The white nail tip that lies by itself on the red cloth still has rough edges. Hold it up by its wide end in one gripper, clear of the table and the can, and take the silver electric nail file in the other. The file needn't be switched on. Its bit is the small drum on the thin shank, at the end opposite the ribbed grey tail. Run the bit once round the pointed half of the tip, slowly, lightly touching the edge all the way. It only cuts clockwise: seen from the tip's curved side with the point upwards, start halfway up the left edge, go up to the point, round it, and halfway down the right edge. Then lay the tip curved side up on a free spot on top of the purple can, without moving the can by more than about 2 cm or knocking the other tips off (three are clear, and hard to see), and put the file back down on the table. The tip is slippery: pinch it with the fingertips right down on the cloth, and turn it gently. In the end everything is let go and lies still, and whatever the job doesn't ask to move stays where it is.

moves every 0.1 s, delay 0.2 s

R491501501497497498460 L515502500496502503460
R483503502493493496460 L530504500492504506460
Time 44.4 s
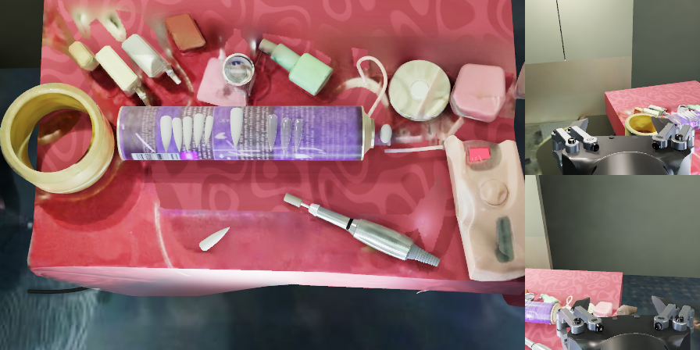C577 R557649280491527596599498510090e572642119 L418649280525530592597498474090e413637120

R478499503493491495460e530496518 L540499502493506506460
R487498503496495496462e526495513 L526498502496504504460
R485500502495494496474 L526500501495505505471e486496514
R480504501493492495487 L531504500492505507485e482494521
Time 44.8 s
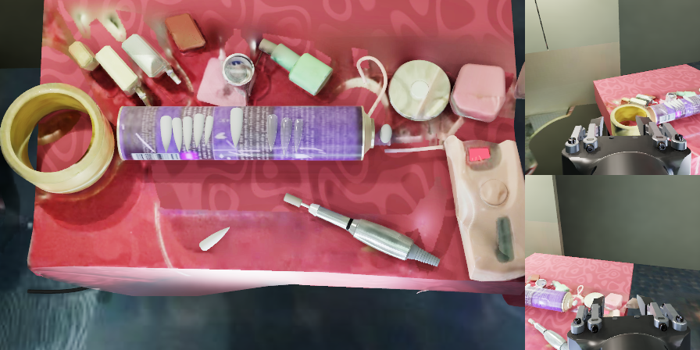C577 R551650280485535592598493519042e578641124 L428651280527541587595501470040e410636124

R480499503493492495500 L537501501492506507500
R480502503492491495500e571467539 L538502501491507507500
R480502503492489493500e590446552 L537505501490508508500e408423565
R486505502493491492500 L530509497490507510500e435431562
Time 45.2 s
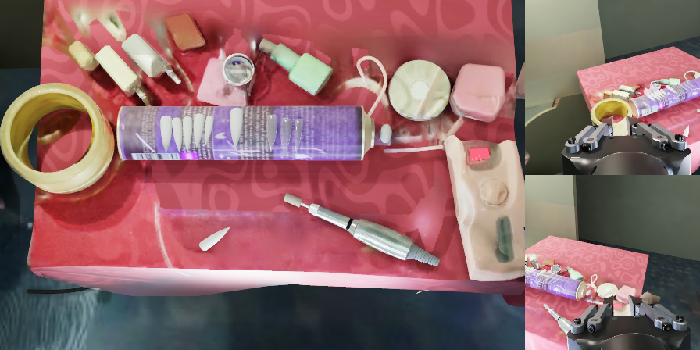C577 R544651280478546586595491530022e590637134 L440653281529553580593504464019e399631134

R484505502492491493500 L529512497489508511500e462436567
R480508501489489493500e543440558 L535510498488509510500
R492503504494492493500 L520505502493506508500
R491505503494492493500 L521506502492506509500
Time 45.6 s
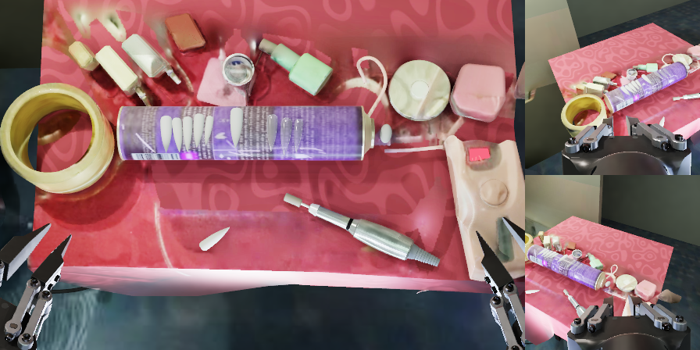C577 R536654280470559575589488544022e615617154 L454656281530568567588507454019e375605158

R483511499489489492500e516439555 L527512500487507511500e510435573
R488506505489487490500e511428562 L528510503487509513500e522423580
R491507505489487490500 L524511505486510514500e536419577
R493509504489488490500 L517512506486509515500e548419569
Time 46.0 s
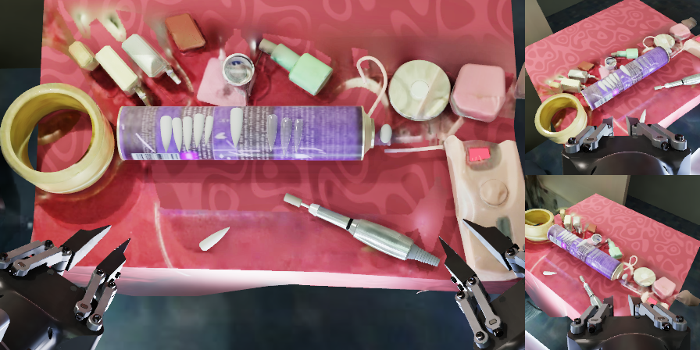C577 R529656280466571562579486559022e622595175 L466660280528580553583507445019e375584184

R492510504489488491500 L511510509489508515500
R495510505489488491500 L508512507489508513500
R498511504489489491500e470446542 L507513505488507512500e570441537
R502506505494494493500e478461527 L499506508494504509500e551458521
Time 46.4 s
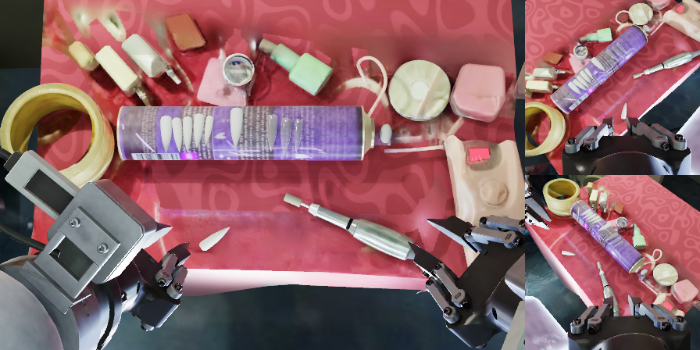C577 R523660280466584542565489575022e618572195 L476666280519593530573507432019e393556210

R505505505495495494500 L497505510495504508500
R501509500492493495500 L499511502491504507500
R499507503493493495500e474477521 L503508504493504507500
R502503504496496496500e479478515 L497504506497502505500e540483505
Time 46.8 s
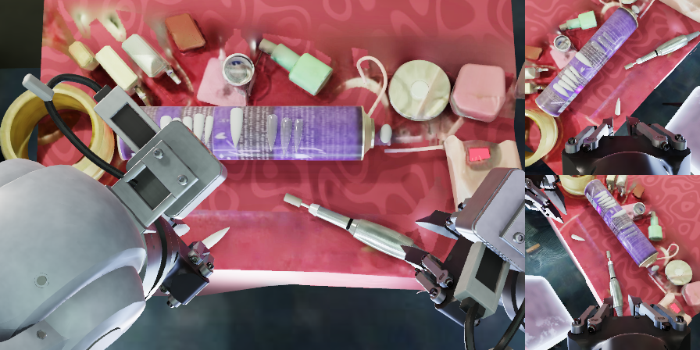C577 R522663280469591528554493584022e608557207 L479670280511598515567504426019e414540221

R504503504497497496500 L496504505497502505500e533489504
R503506501496496496500 L496506503495503505500
R501506501495495496500e475482515 L499506503495504505500
R501505502495495496500e471478515 L498508503495503505500e540499503
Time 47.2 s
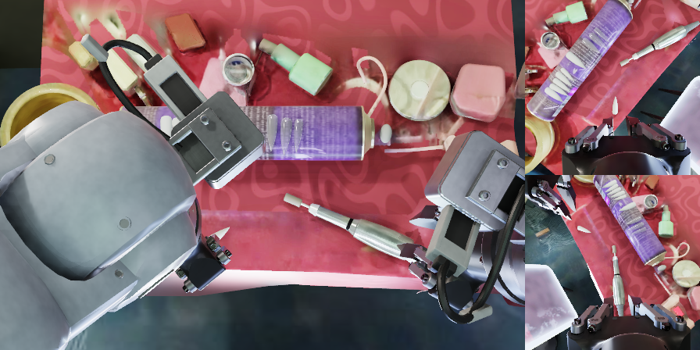C577 R522665280473594519547496588022e599550213 L479672280505600506563502422019e432535224

R504503504497496496500 L498507503496503505500
R504503503498498498500 L497503505499501503500
R503501502e494495502 L497501502
Re496495501
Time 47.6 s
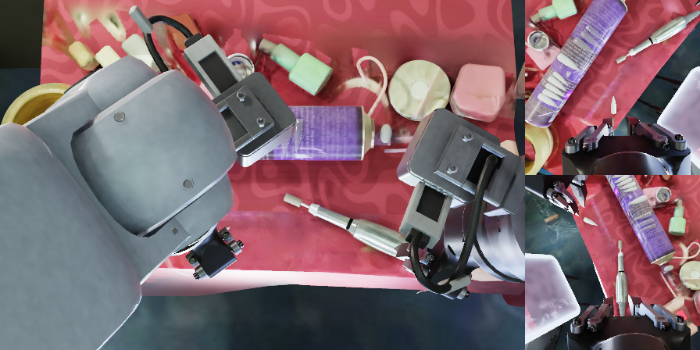C577 R522667280476597511541499591022e591545217 L480675281499600499559500419019e444535226

hold
hold
hold
hold
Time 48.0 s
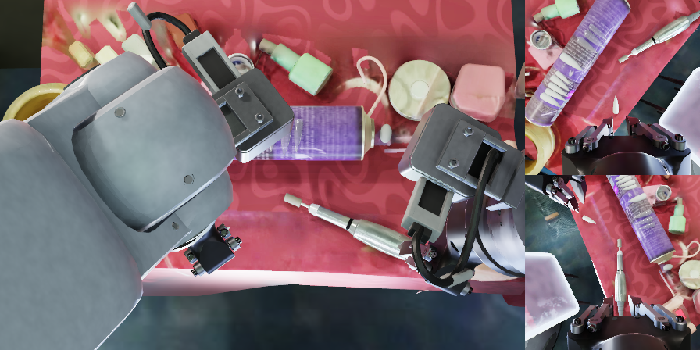C577 R522667281477597511541500591022e589545218 L479675281499600499560500420019e444536226

hold
R491507505 L499511500500501500500
R482514510 L498523501
R478519511 L498529501499501500500
R481519512501501500500e470505514 L499528501
R484520511e470504513 L500520502
R490520509 L501511501
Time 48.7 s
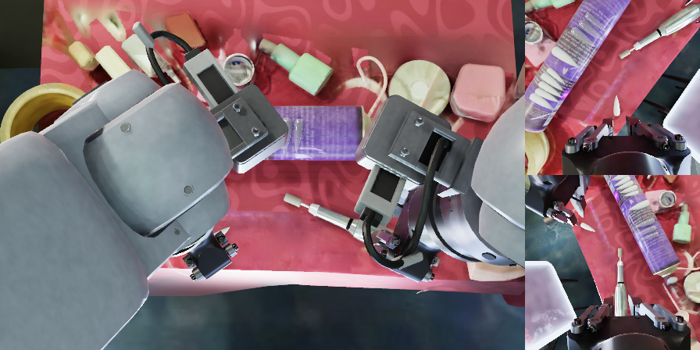C577 R515673284476597511541500591022e582549222 L478683281499600498559499419019e445541228

R495515507 L502504503
R495513504 L502503502
R496512503 L502504501
R496513501e487504504 L502504501
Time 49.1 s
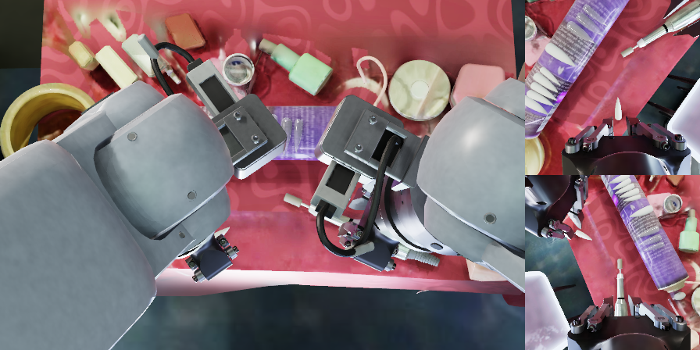C577 R511680287477597512542499591022e574551225 L478688281499600498559499419019e446545228

R497511502e487502504 L501503501
R499508503 L501502502
R499505502 L501502501
R498506500 L501501501
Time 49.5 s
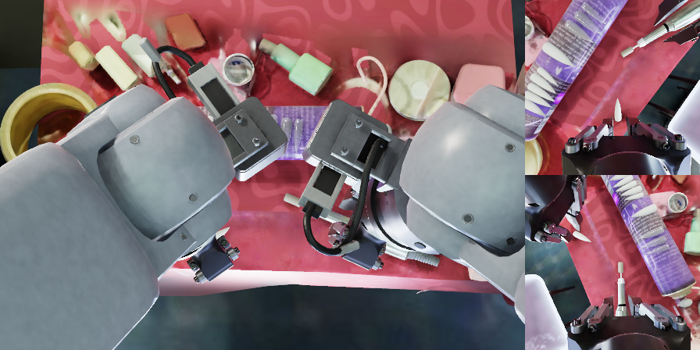C577 R509684288477597512542499591022e570554226 L478689281499600498559499419018e446546228

R498507501
R499505500
R499504500
R499504501
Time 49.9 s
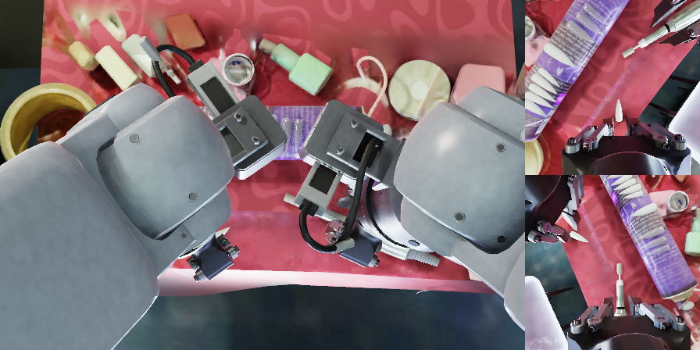C577 R508686288477597512542499591022e569555226 L478689281499600498559500419018e446547229

R499503500
hold
hold
hold
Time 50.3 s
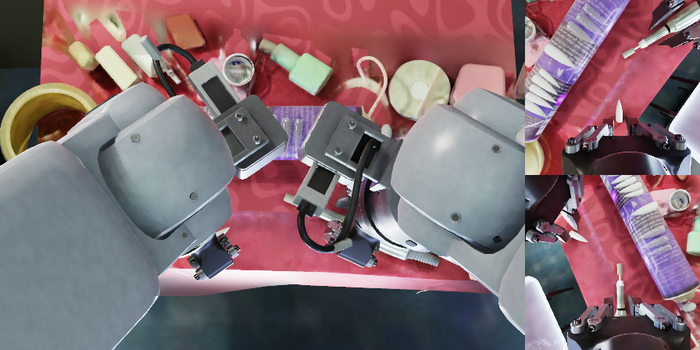C577 R508687288477597512542499591022e568556227 L478689282499600499559500419018e446547229

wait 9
L501502499
L501503499
R500501500 L501502499
R500502500 L501502499
R501502500499501500478 L500502498500501500482
R501501500500501500478 L500502498500501500482
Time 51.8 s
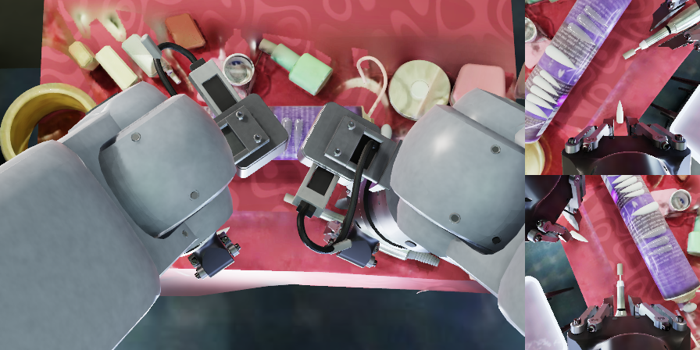C577 R508688288477597512542499591022e568556227 L478689282499600499559500419017e446547229

R501500500500501500488 L501502496499500500491
R500500500500500500489 L501501497499500500492
R500500500500500500489 L501501497499500500492
L501501497
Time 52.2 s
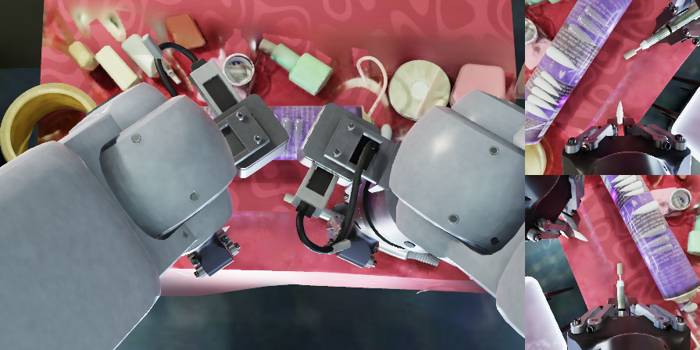C577 R508688288477597512542499591012e568557227 L478689283499600500558501419008e446547229

R501496499 L501497497
R502492499 L501493497
R504474499 L500472497
R505459499 L498451501
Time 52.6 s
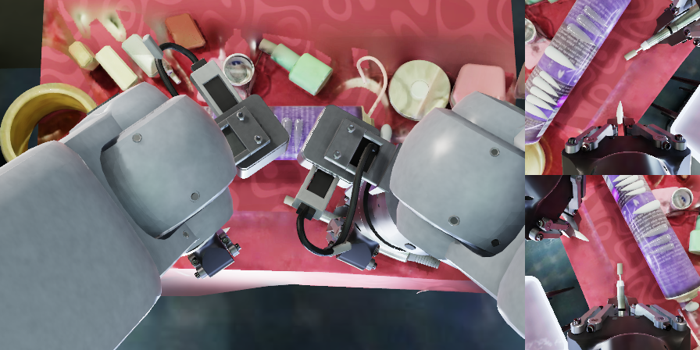C577 R508688288477597511542499591012e569555226 L478689282499600499558500419008e446545228

R498455502502499502490 L498448505501495494492
R491461501503498503490 L498456503500491489492
R489472500505495506490 L494464500498489487492
R490479502508492508490e514485492 L497465501498489486492
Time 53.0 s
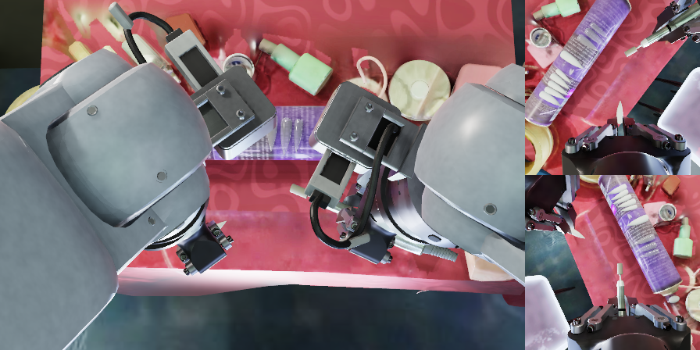C577 R509674288476596513541498591012e573546224 L478673281504600498562496421008e440534225

R492485502509491508490e516490492 L496467501499489486492
R491486502509491508490 L497469501499489486492
R489487502509492509490 L497472500498489486492e479483487
R487487503510492509490 L496474501498489486492e484483487
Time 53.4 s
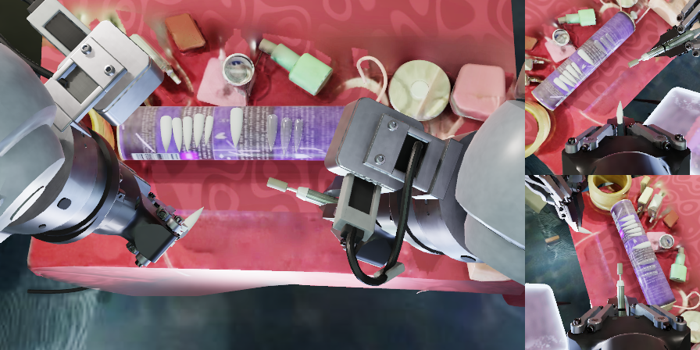C577 R504665288461590520530492595012e580541221 L476659281527596499572479434008e424527220

R486488503509492509490 L492477502499489488492
R486490503509492509490 L492479502498488487492
R486491503509492508490 L496481501498489486492
R486492502509492508490 L497483502499489486492e481496489
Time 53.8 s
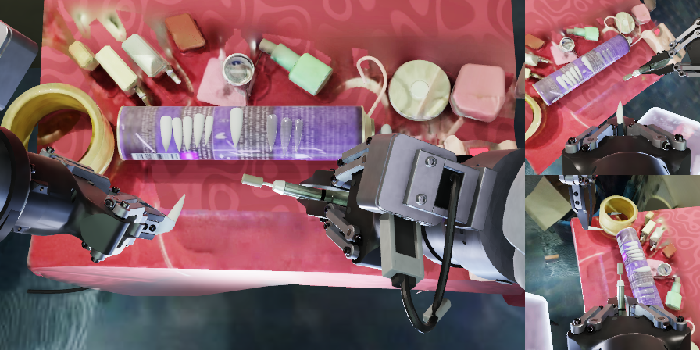C577 R499661290449582526521483596012e585542219 L475651281544590502576464446008e416523215

R486492503509491509490 L500485501499489486492e485497491
R488494503509492509490e510516498 L497489501498489487492
R489495504509493509490e509518498 L499491501498489486492
R488494504509492509490 L501493501498489486492
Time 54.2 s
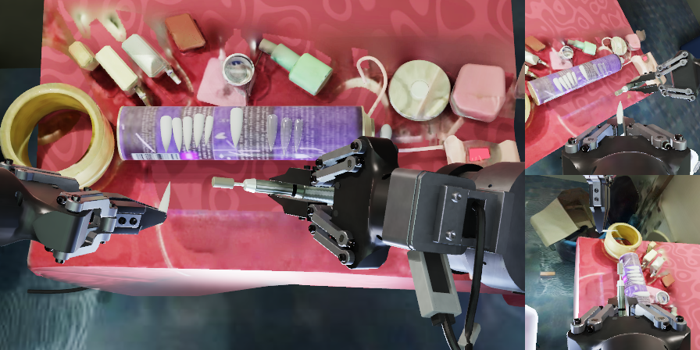C577 R493658290435571528511473596012e588546219 L475645281561579509574447459008e407523211

R489494504509492509490 L505496501497489486492
R490494505509493509490 L506497502498489486492
R493496503508494506490 L507500502499492489492
R495497502505496504490 L507502501499495493492
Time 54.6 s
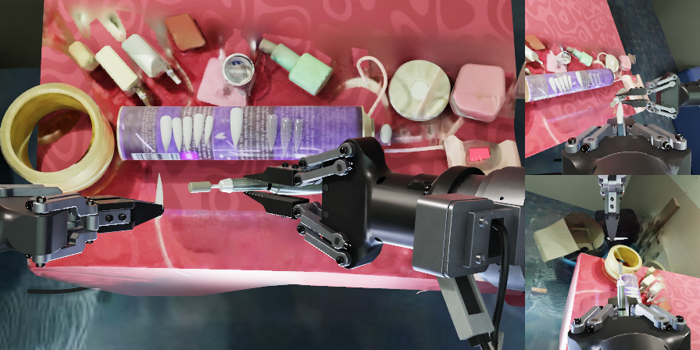C577 R488656291423558527504462592012e590553219 L476643282573565518568432473008e398528208

R495496502504497504490 L508501502499496495492
R494496502504497504490 L507500503499496495492
R495497502503498503490 L505500502500497496492e489513497
R496496502 L505500502e490512497
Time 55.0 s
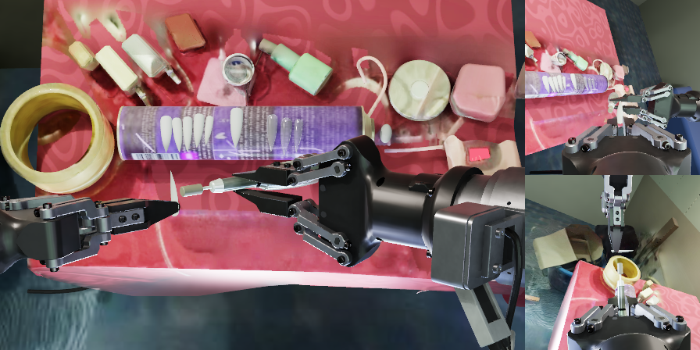C577 R486655291418550526501455590012e590557219 L478644283578558524562424479008e395533208

R496495501 L506499503
R496495501e503503498 L504498502
R497496501e503504498 L501497503
R499497501 L500497503
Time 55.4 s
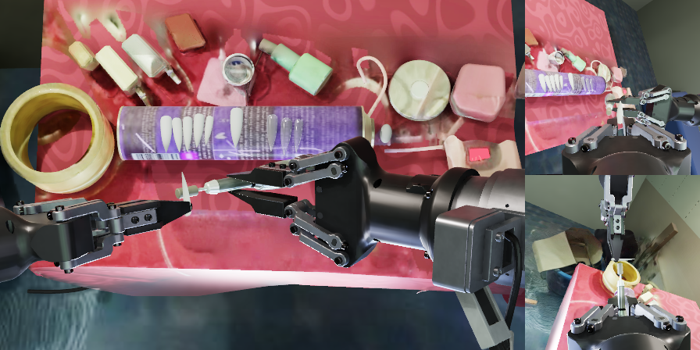C577 R485655291416549526501454589012e590558219 L480646283579556525560423481008e393537207

L500497502
R499498501 L500497502
R499498501 L500497502
L500497502
L500498501
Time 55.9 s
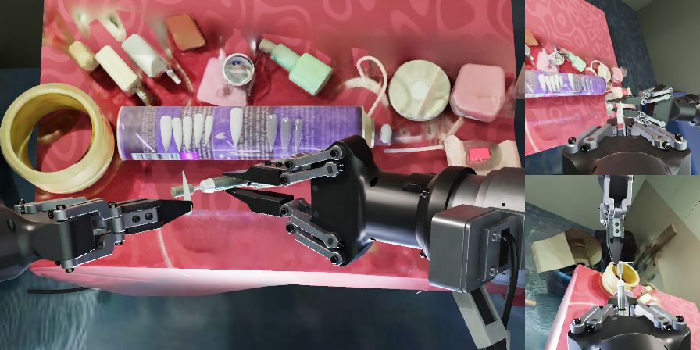C577 R484654291416548526501454589012e591559219 L481645284579556525560423481008e393537207

hold
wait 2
R501497500
R501494500
R501493500
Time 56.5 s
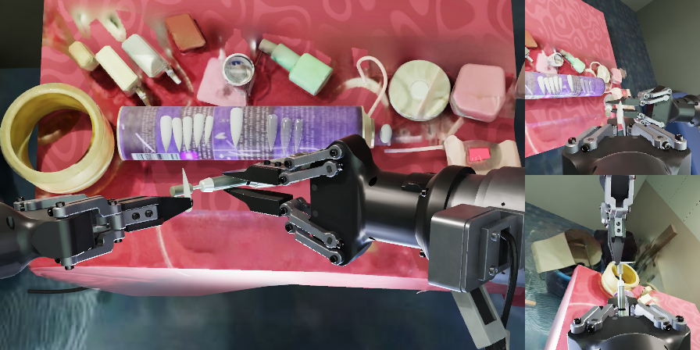C577 R484654291416548526501454589012e591559219 L481645284579556525560423480008e393537207

R501494500
R501497499
R501498500
R501498501
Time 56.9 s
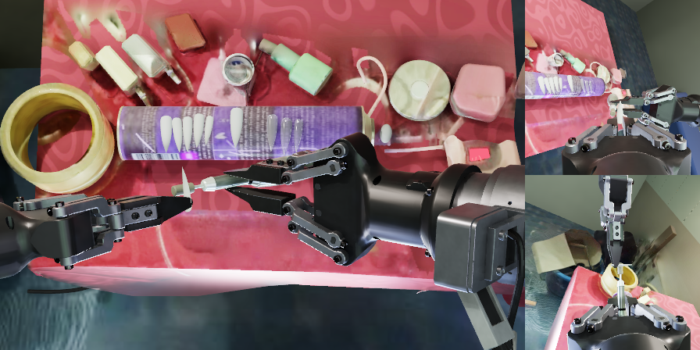C577 R485652291416548526501454589012e592557218 L480645284579556525560423480008e393537207

R501498502
R501498503
R500497503
R500497503
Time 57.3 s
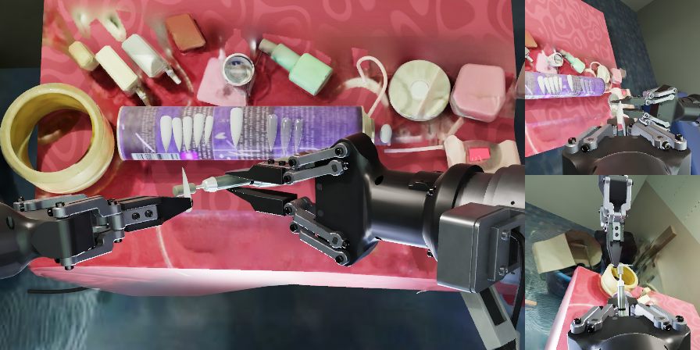C577 R485652291416548526501454589012e592557218 L481645284579556525560423480008e393537207

R499497503
R499497504
R499497504e502504499
R499497503e502504499
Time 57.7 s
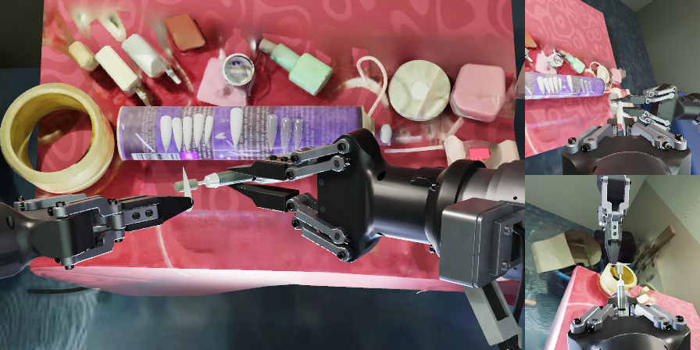C577 R485652291416548526501454589012e592557218 L481645284579555525560423480008e393537207

R500498503
R501498503
R501498503
R500498503
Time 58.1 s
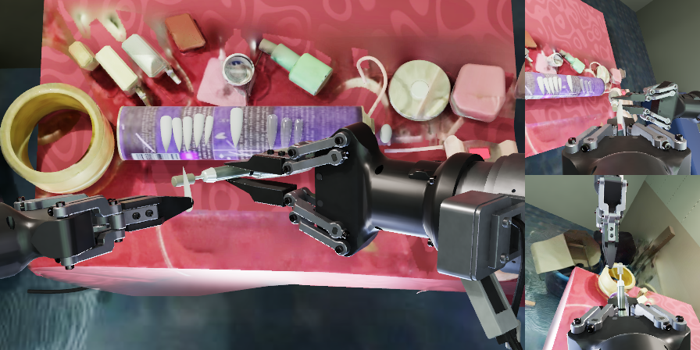C577 R485651292416548526501454589012e592558218 L481645284579555525560423480008e393537207

R500497503
R500497503
R499497504
R499496504
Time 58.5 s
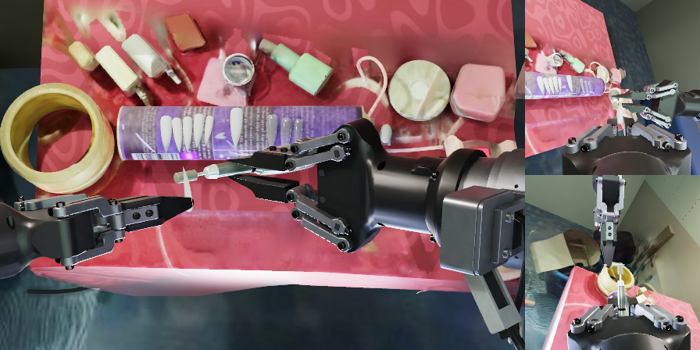C577 R485651293416548526501454589012e592558218 L481645284579555525560423480008e393537207

R499496503
R499497503
R499496504
R499496504
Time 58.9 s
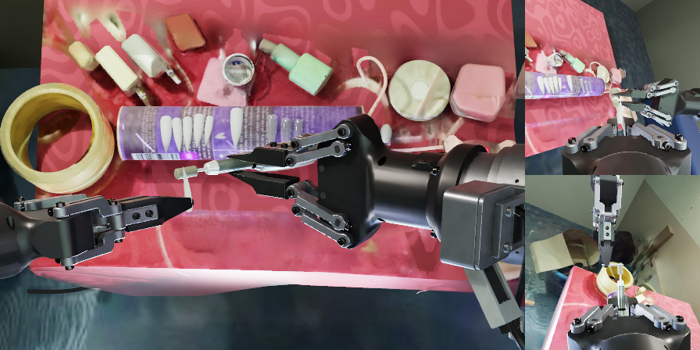C577 R485650294416549526501454589012e592558218 L481645284579555525560423480008e393537207

R499497503
R499497502
R499497502
R498497502
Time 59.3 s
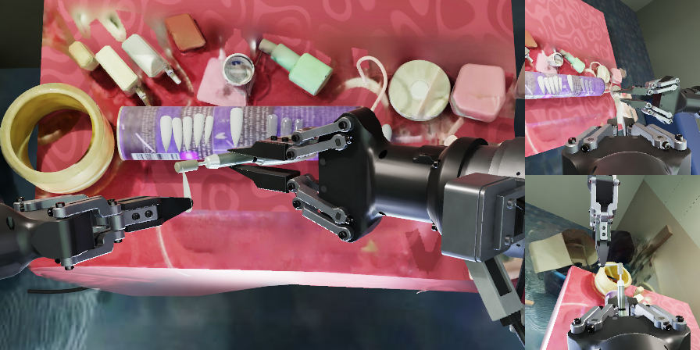C577 R486650295416548526501454589012e592558218 L481645284579556525560423480008e393537207

R499496502
R499496501
R499497501
R500497501
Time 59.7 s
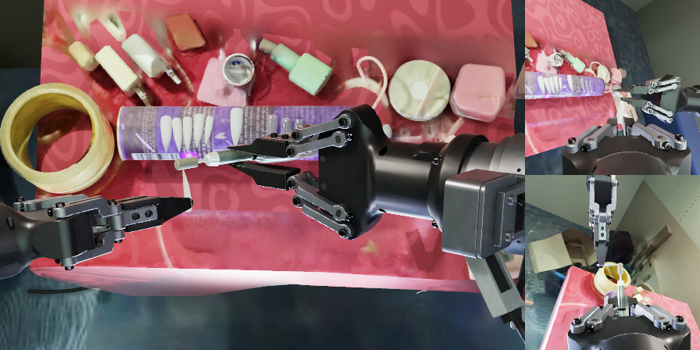C577 R486649295416548526501454589012e592558218 L481645284579556525560423480008e393537207

R500497500
R501497500
R501498500
R500498499
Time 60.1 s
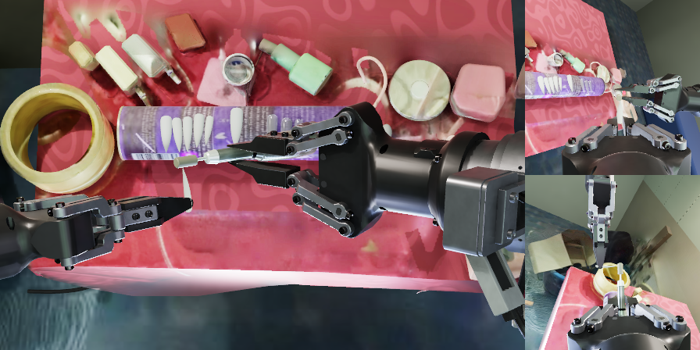C577 R486649295416548526501454589012e592557218 L481645284579555525560423480008e393537207

R500498499
R501498499
R501499499
R501500498
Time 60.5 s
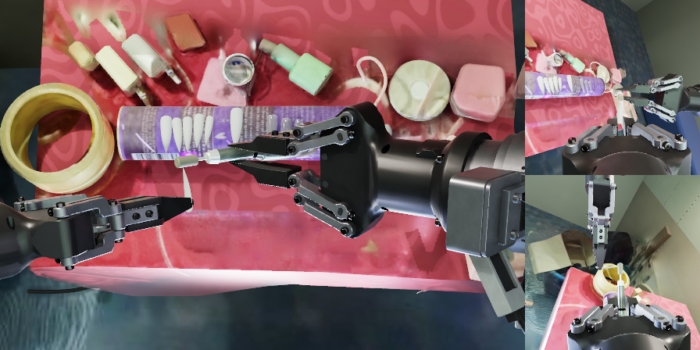C577 R486648295416548526501454589012e592557218 L481645284579555525560423480008e393537207

R501500498
R501500498
hold
R501501498e504504498
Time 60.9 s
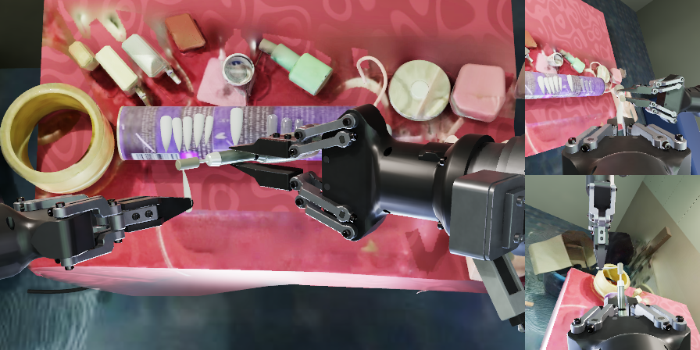C577 R486648294416548526501454589012e593557217 L481645284579556525560423480008e393537207

R501502498e504504498
R500501497
R500501497
R501501497
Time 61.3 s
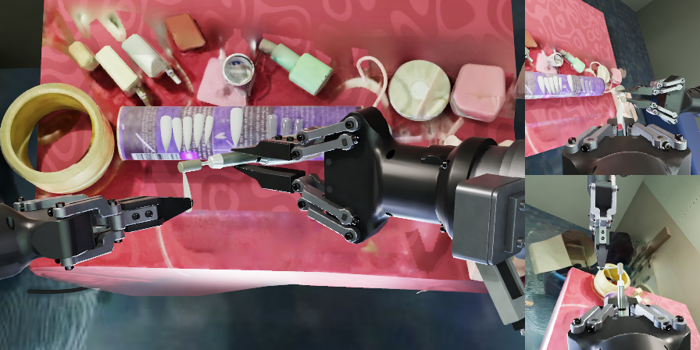C577 R486648294416548526501454589012e594558217 L481645284579556525561423480008e393537207

R501501498
R501501498
R501501498
R501501498
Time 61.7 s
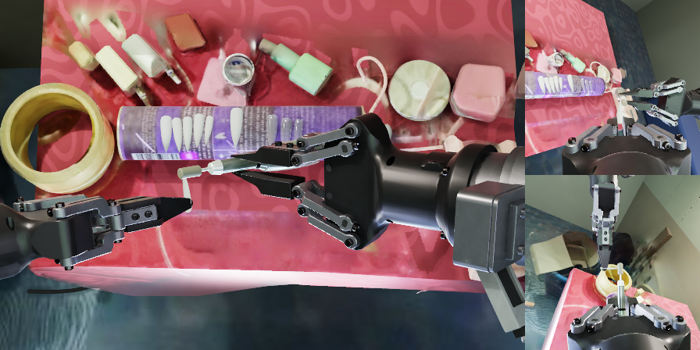C577 R486648293416548526501454589012e595558217 L480645284579556525561423480008e393537207

R501501498
R501502498
R501502497
R501502497
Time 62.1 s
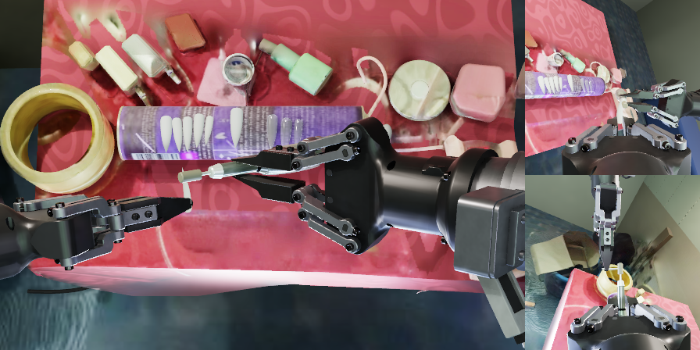C577 R486648292416548526501454589012e595557216 L480645284579556525561423480008e393537207

R501502497
R501502497
R501502497
R501502497
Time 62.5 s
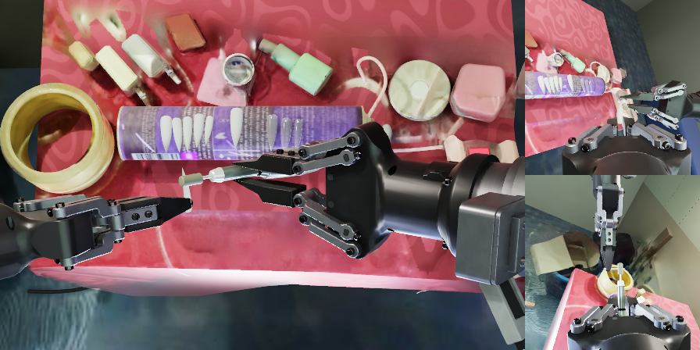C577 R487648291416548526501454589012e596557216 L480645284579556525561423480008e393537207

R501502497
R501502497
R501502497
R501502497
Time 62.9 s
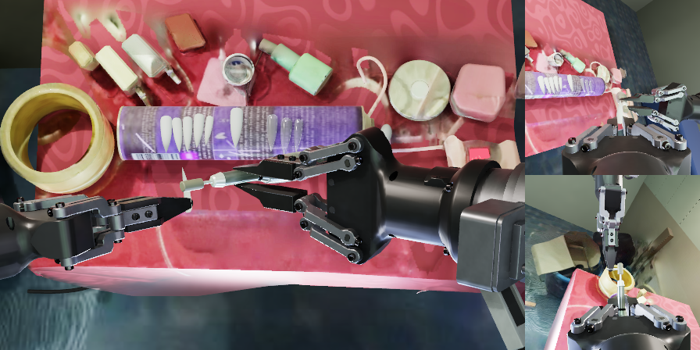C577 R487648290416548526501454589012e596557216 L481645284579556525561423480008e393537207

R501502497
R501502498
R501502499
R502501500
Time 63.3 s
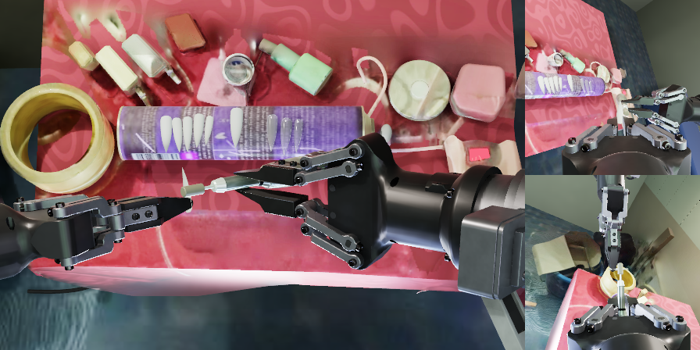C577 R487648290416548526501454589012e597557215 L481645284579556525560423480008e393537207

R503499500
R503498500
R503496500
R502497500
hold
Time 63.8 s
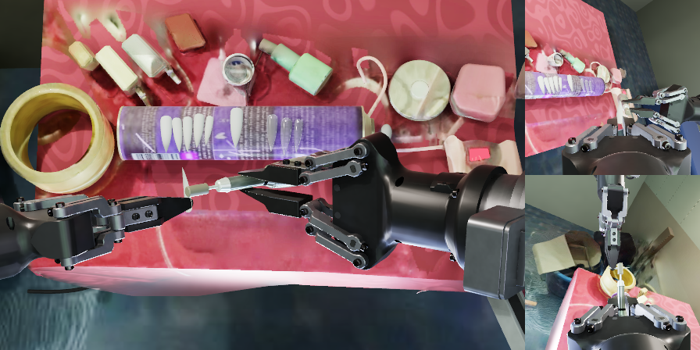C577 R488648289416548526501454589012e597557215 L481645284579556525560423480008e393537207

hold
hold
R505503502496504496490 L491497501498498504492
R510505503491508492490 L481494502496496509492
R510503501490509491490 L483494505495494512492
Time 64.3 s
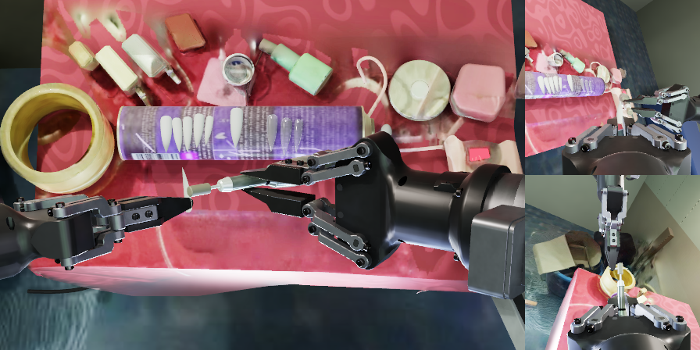C577 R489648290417550526501455589012e597555215 L480645284578557526562423481008e393536207

R510505499490509490490 L488499506494494513492e501487495
R509508497489509490490 L492504507493495514492e505493501
R509507497489509490490 L493504512493494513492
R511509497489509490490 L494507515494494514492
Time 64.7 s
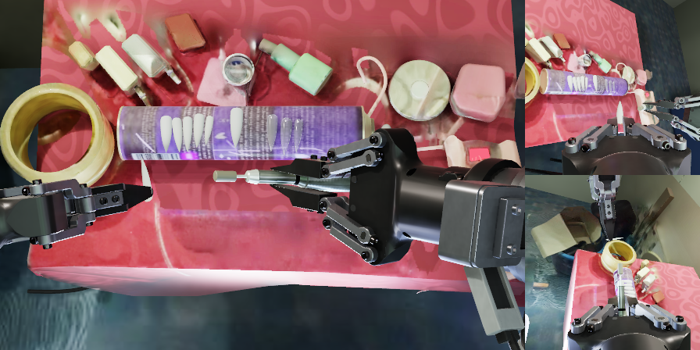C577 R495651291430565529509468594012e596550215 L472645286564572526576435494008e394530205

R512510497490509490490 L493510516495494514492e509509510
R512513497490510490490 L493513516494494514492e489540508
R512513497489510490490e489499506 L497514518493493512492
R511514498489509490490e486501508 L502514519494493511492
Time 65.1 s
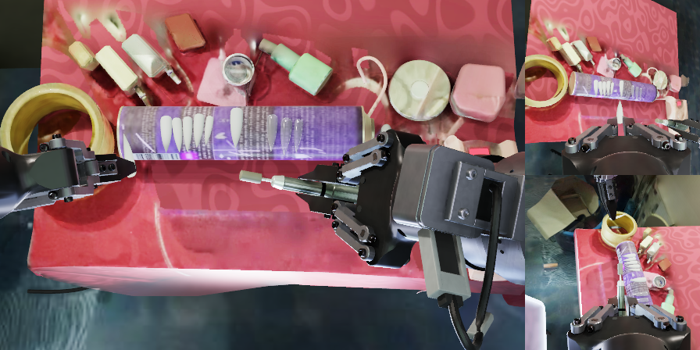C577 R500656289446580526519481596012e592545216 L467650292544587523588453508008e398532209

R510514499490510490490 L503515519494493512492
R509518498490510490490 L503518517494493512492
R509520499489510490490 L504519516494493511492
R510526500491509491490e469504514 L501522514493493512492e538539518
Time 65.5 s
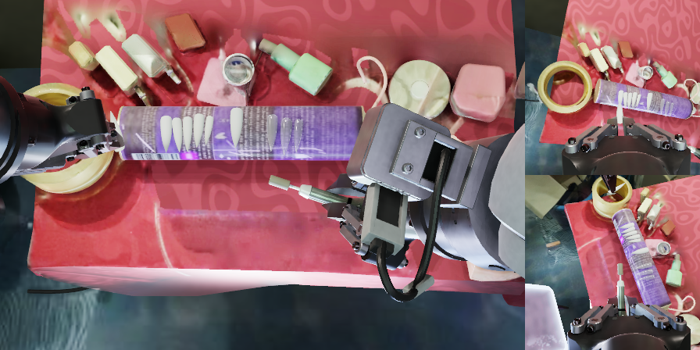C577 R506662288463591520532492595012e586545219 L464657299522596518594474522008e399554215

R509530501493507492490e469507513 L501523513493493513492e546534518
R508533501496503495490 L502522509495495508492
R502528503 L501519506498497504492
R500524502 L495516504499498504492e513521501
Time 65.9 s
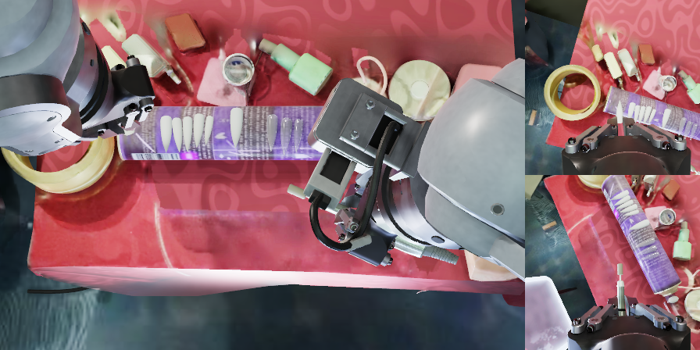C577 R509673287476596512542499591012e575547224 L464665304504600509594493532008e413568222

R498518502 L498513502499499503492e511523500
R498515501e489505504 L504511500498499500492
R500512501e489502503 L502508501
R501508501 L500505501499499501492
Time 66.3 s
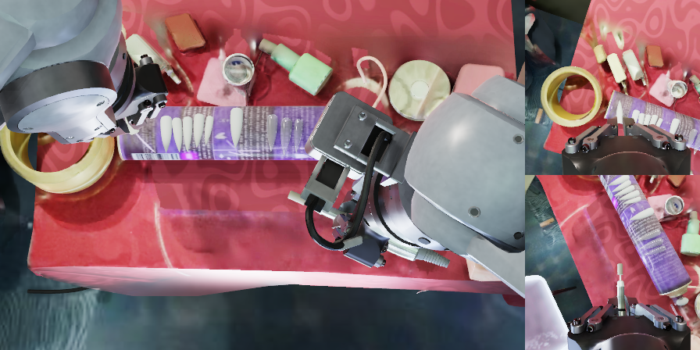C577 R509682287476597511542500591012e572553225 L463671306499600507594498535008e420575224

R500506502 L500506500e504511499
R498507501 L501507499e503513498
R497508501 L503509497
R498506501 L501506499
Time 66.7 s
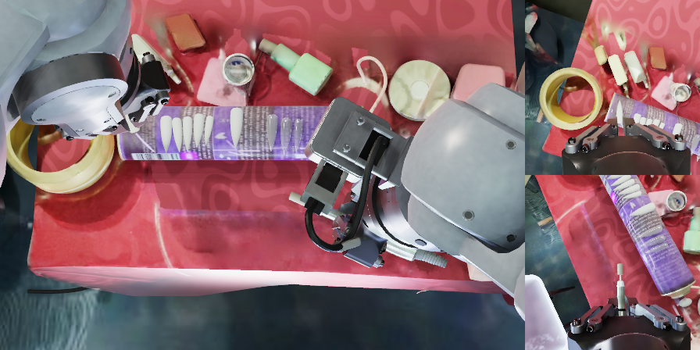C577 R509685288477597511542499591012e569554226 L463673306498600506593500536008e422578224

R499505501 L501505500
R499505502 L501505499
R499504501 L501504499
R499502500 L500502499
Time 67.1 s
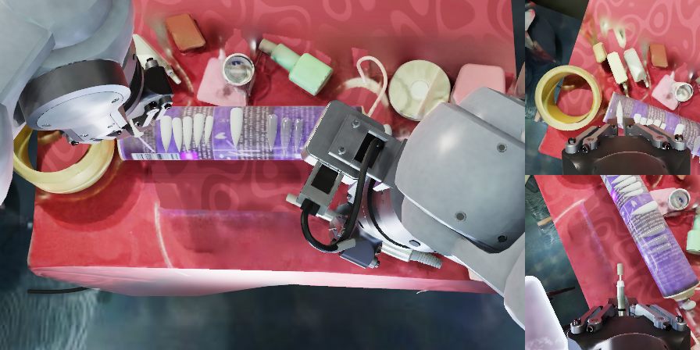C577 R508687288477597511542500591012e569556226 L463676306498600506593499536008e423580223

hold
hold
R499501500500500500514 L500501499500501501514
R499501500500500500511 L500501499500501501511
R500501500500500500508 L501500499500501500508
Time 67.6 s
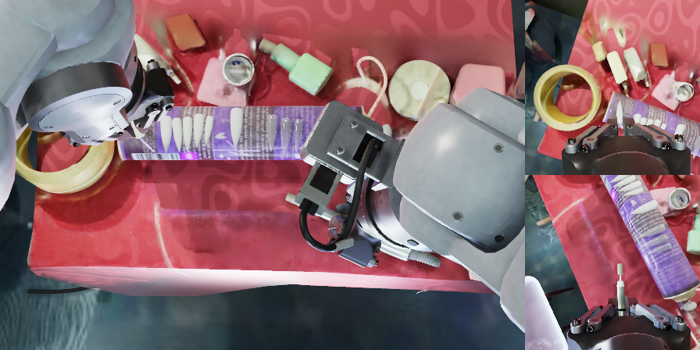C577 R508688288477597511542499591013e568556227 L463676306498600506593500536009e423580223

hold
hold
hold
hold
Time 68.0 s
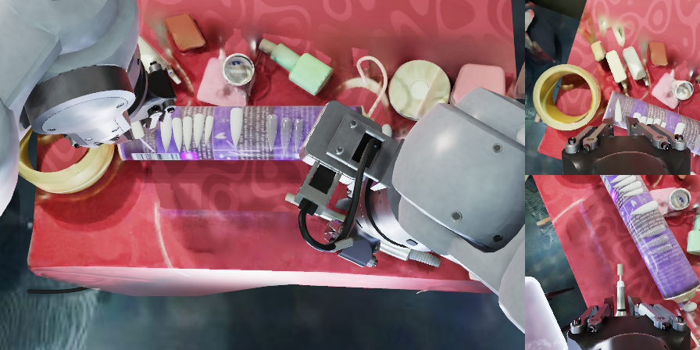C577 R508688288477597511542499591021e568556226 L463676306498600506593500536018e423580223

R502491499 L500494500
R504482498 L500488500
R508468497 L499475498
R509459495 L498465496
R509456495 L495462492
R508457494 L493463487e474492493
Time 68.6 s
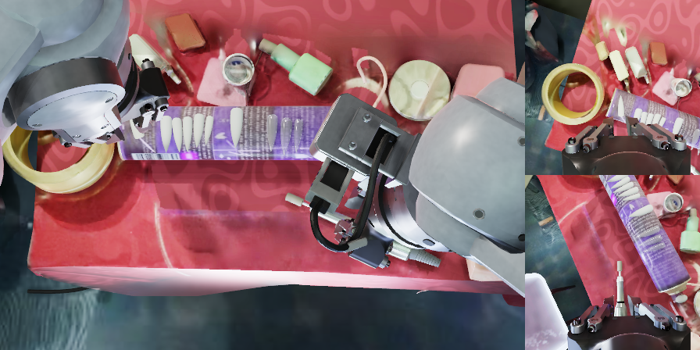C577 R511679287477597511542499591021e572550225 L462670304498600505593500536018e420578223

R504475495 L495478492e484498495
R500492498e498490498 L503493498
R500501497e496496500 L503500499
L502500499
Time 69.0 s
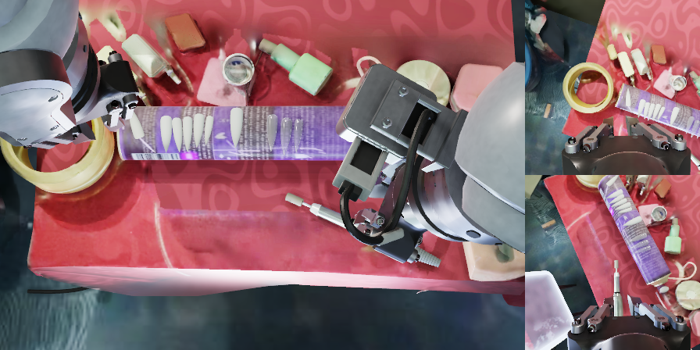C577 R513666286477596512542499591021e577540222 L460659301498600506593500536018e412575221

hold
hold
hold
hold
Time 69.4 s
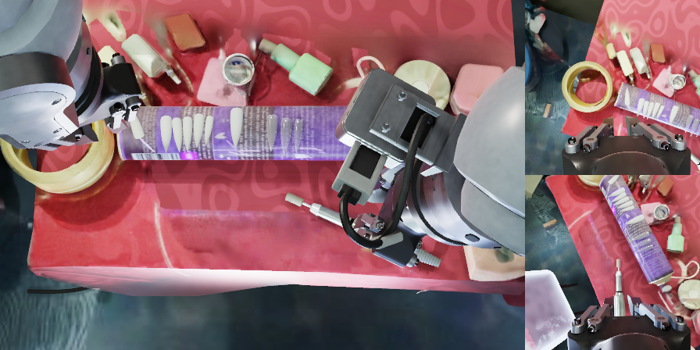C577 R513666286477597511542499591021e576539222 L460659301498600506594500535018e412575221

hold
hold
hold
hold
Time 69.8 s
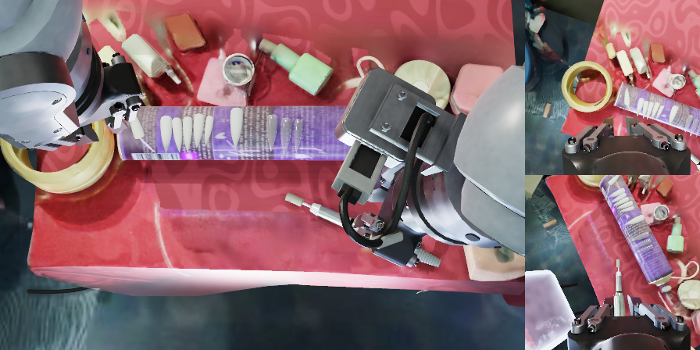C577 R513666286477597511542499591021e576539222 L460659301498600506593500535018e412575221

hold
hold
hold
hold
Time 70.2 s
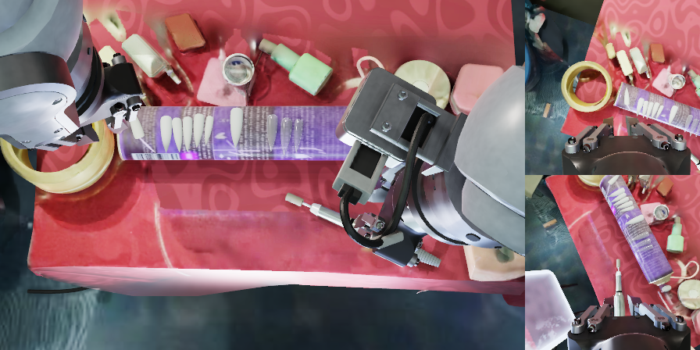C577 R513666286477597511542499591021e576539222 L460659301498600506594500535018e412575221

hold
hold
hold
hold
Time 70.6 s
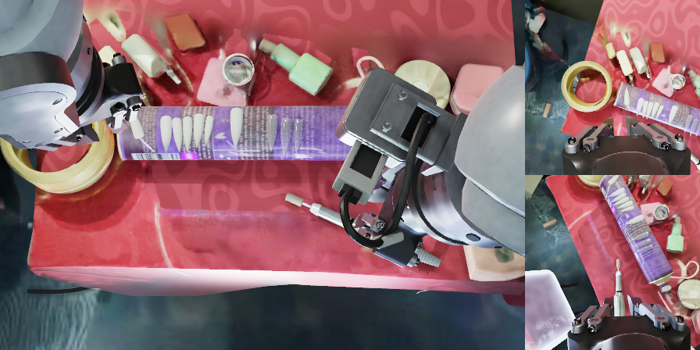C577 R513666286477597511542499591021e576539222 L460659301498600506594500535018e412575221

done
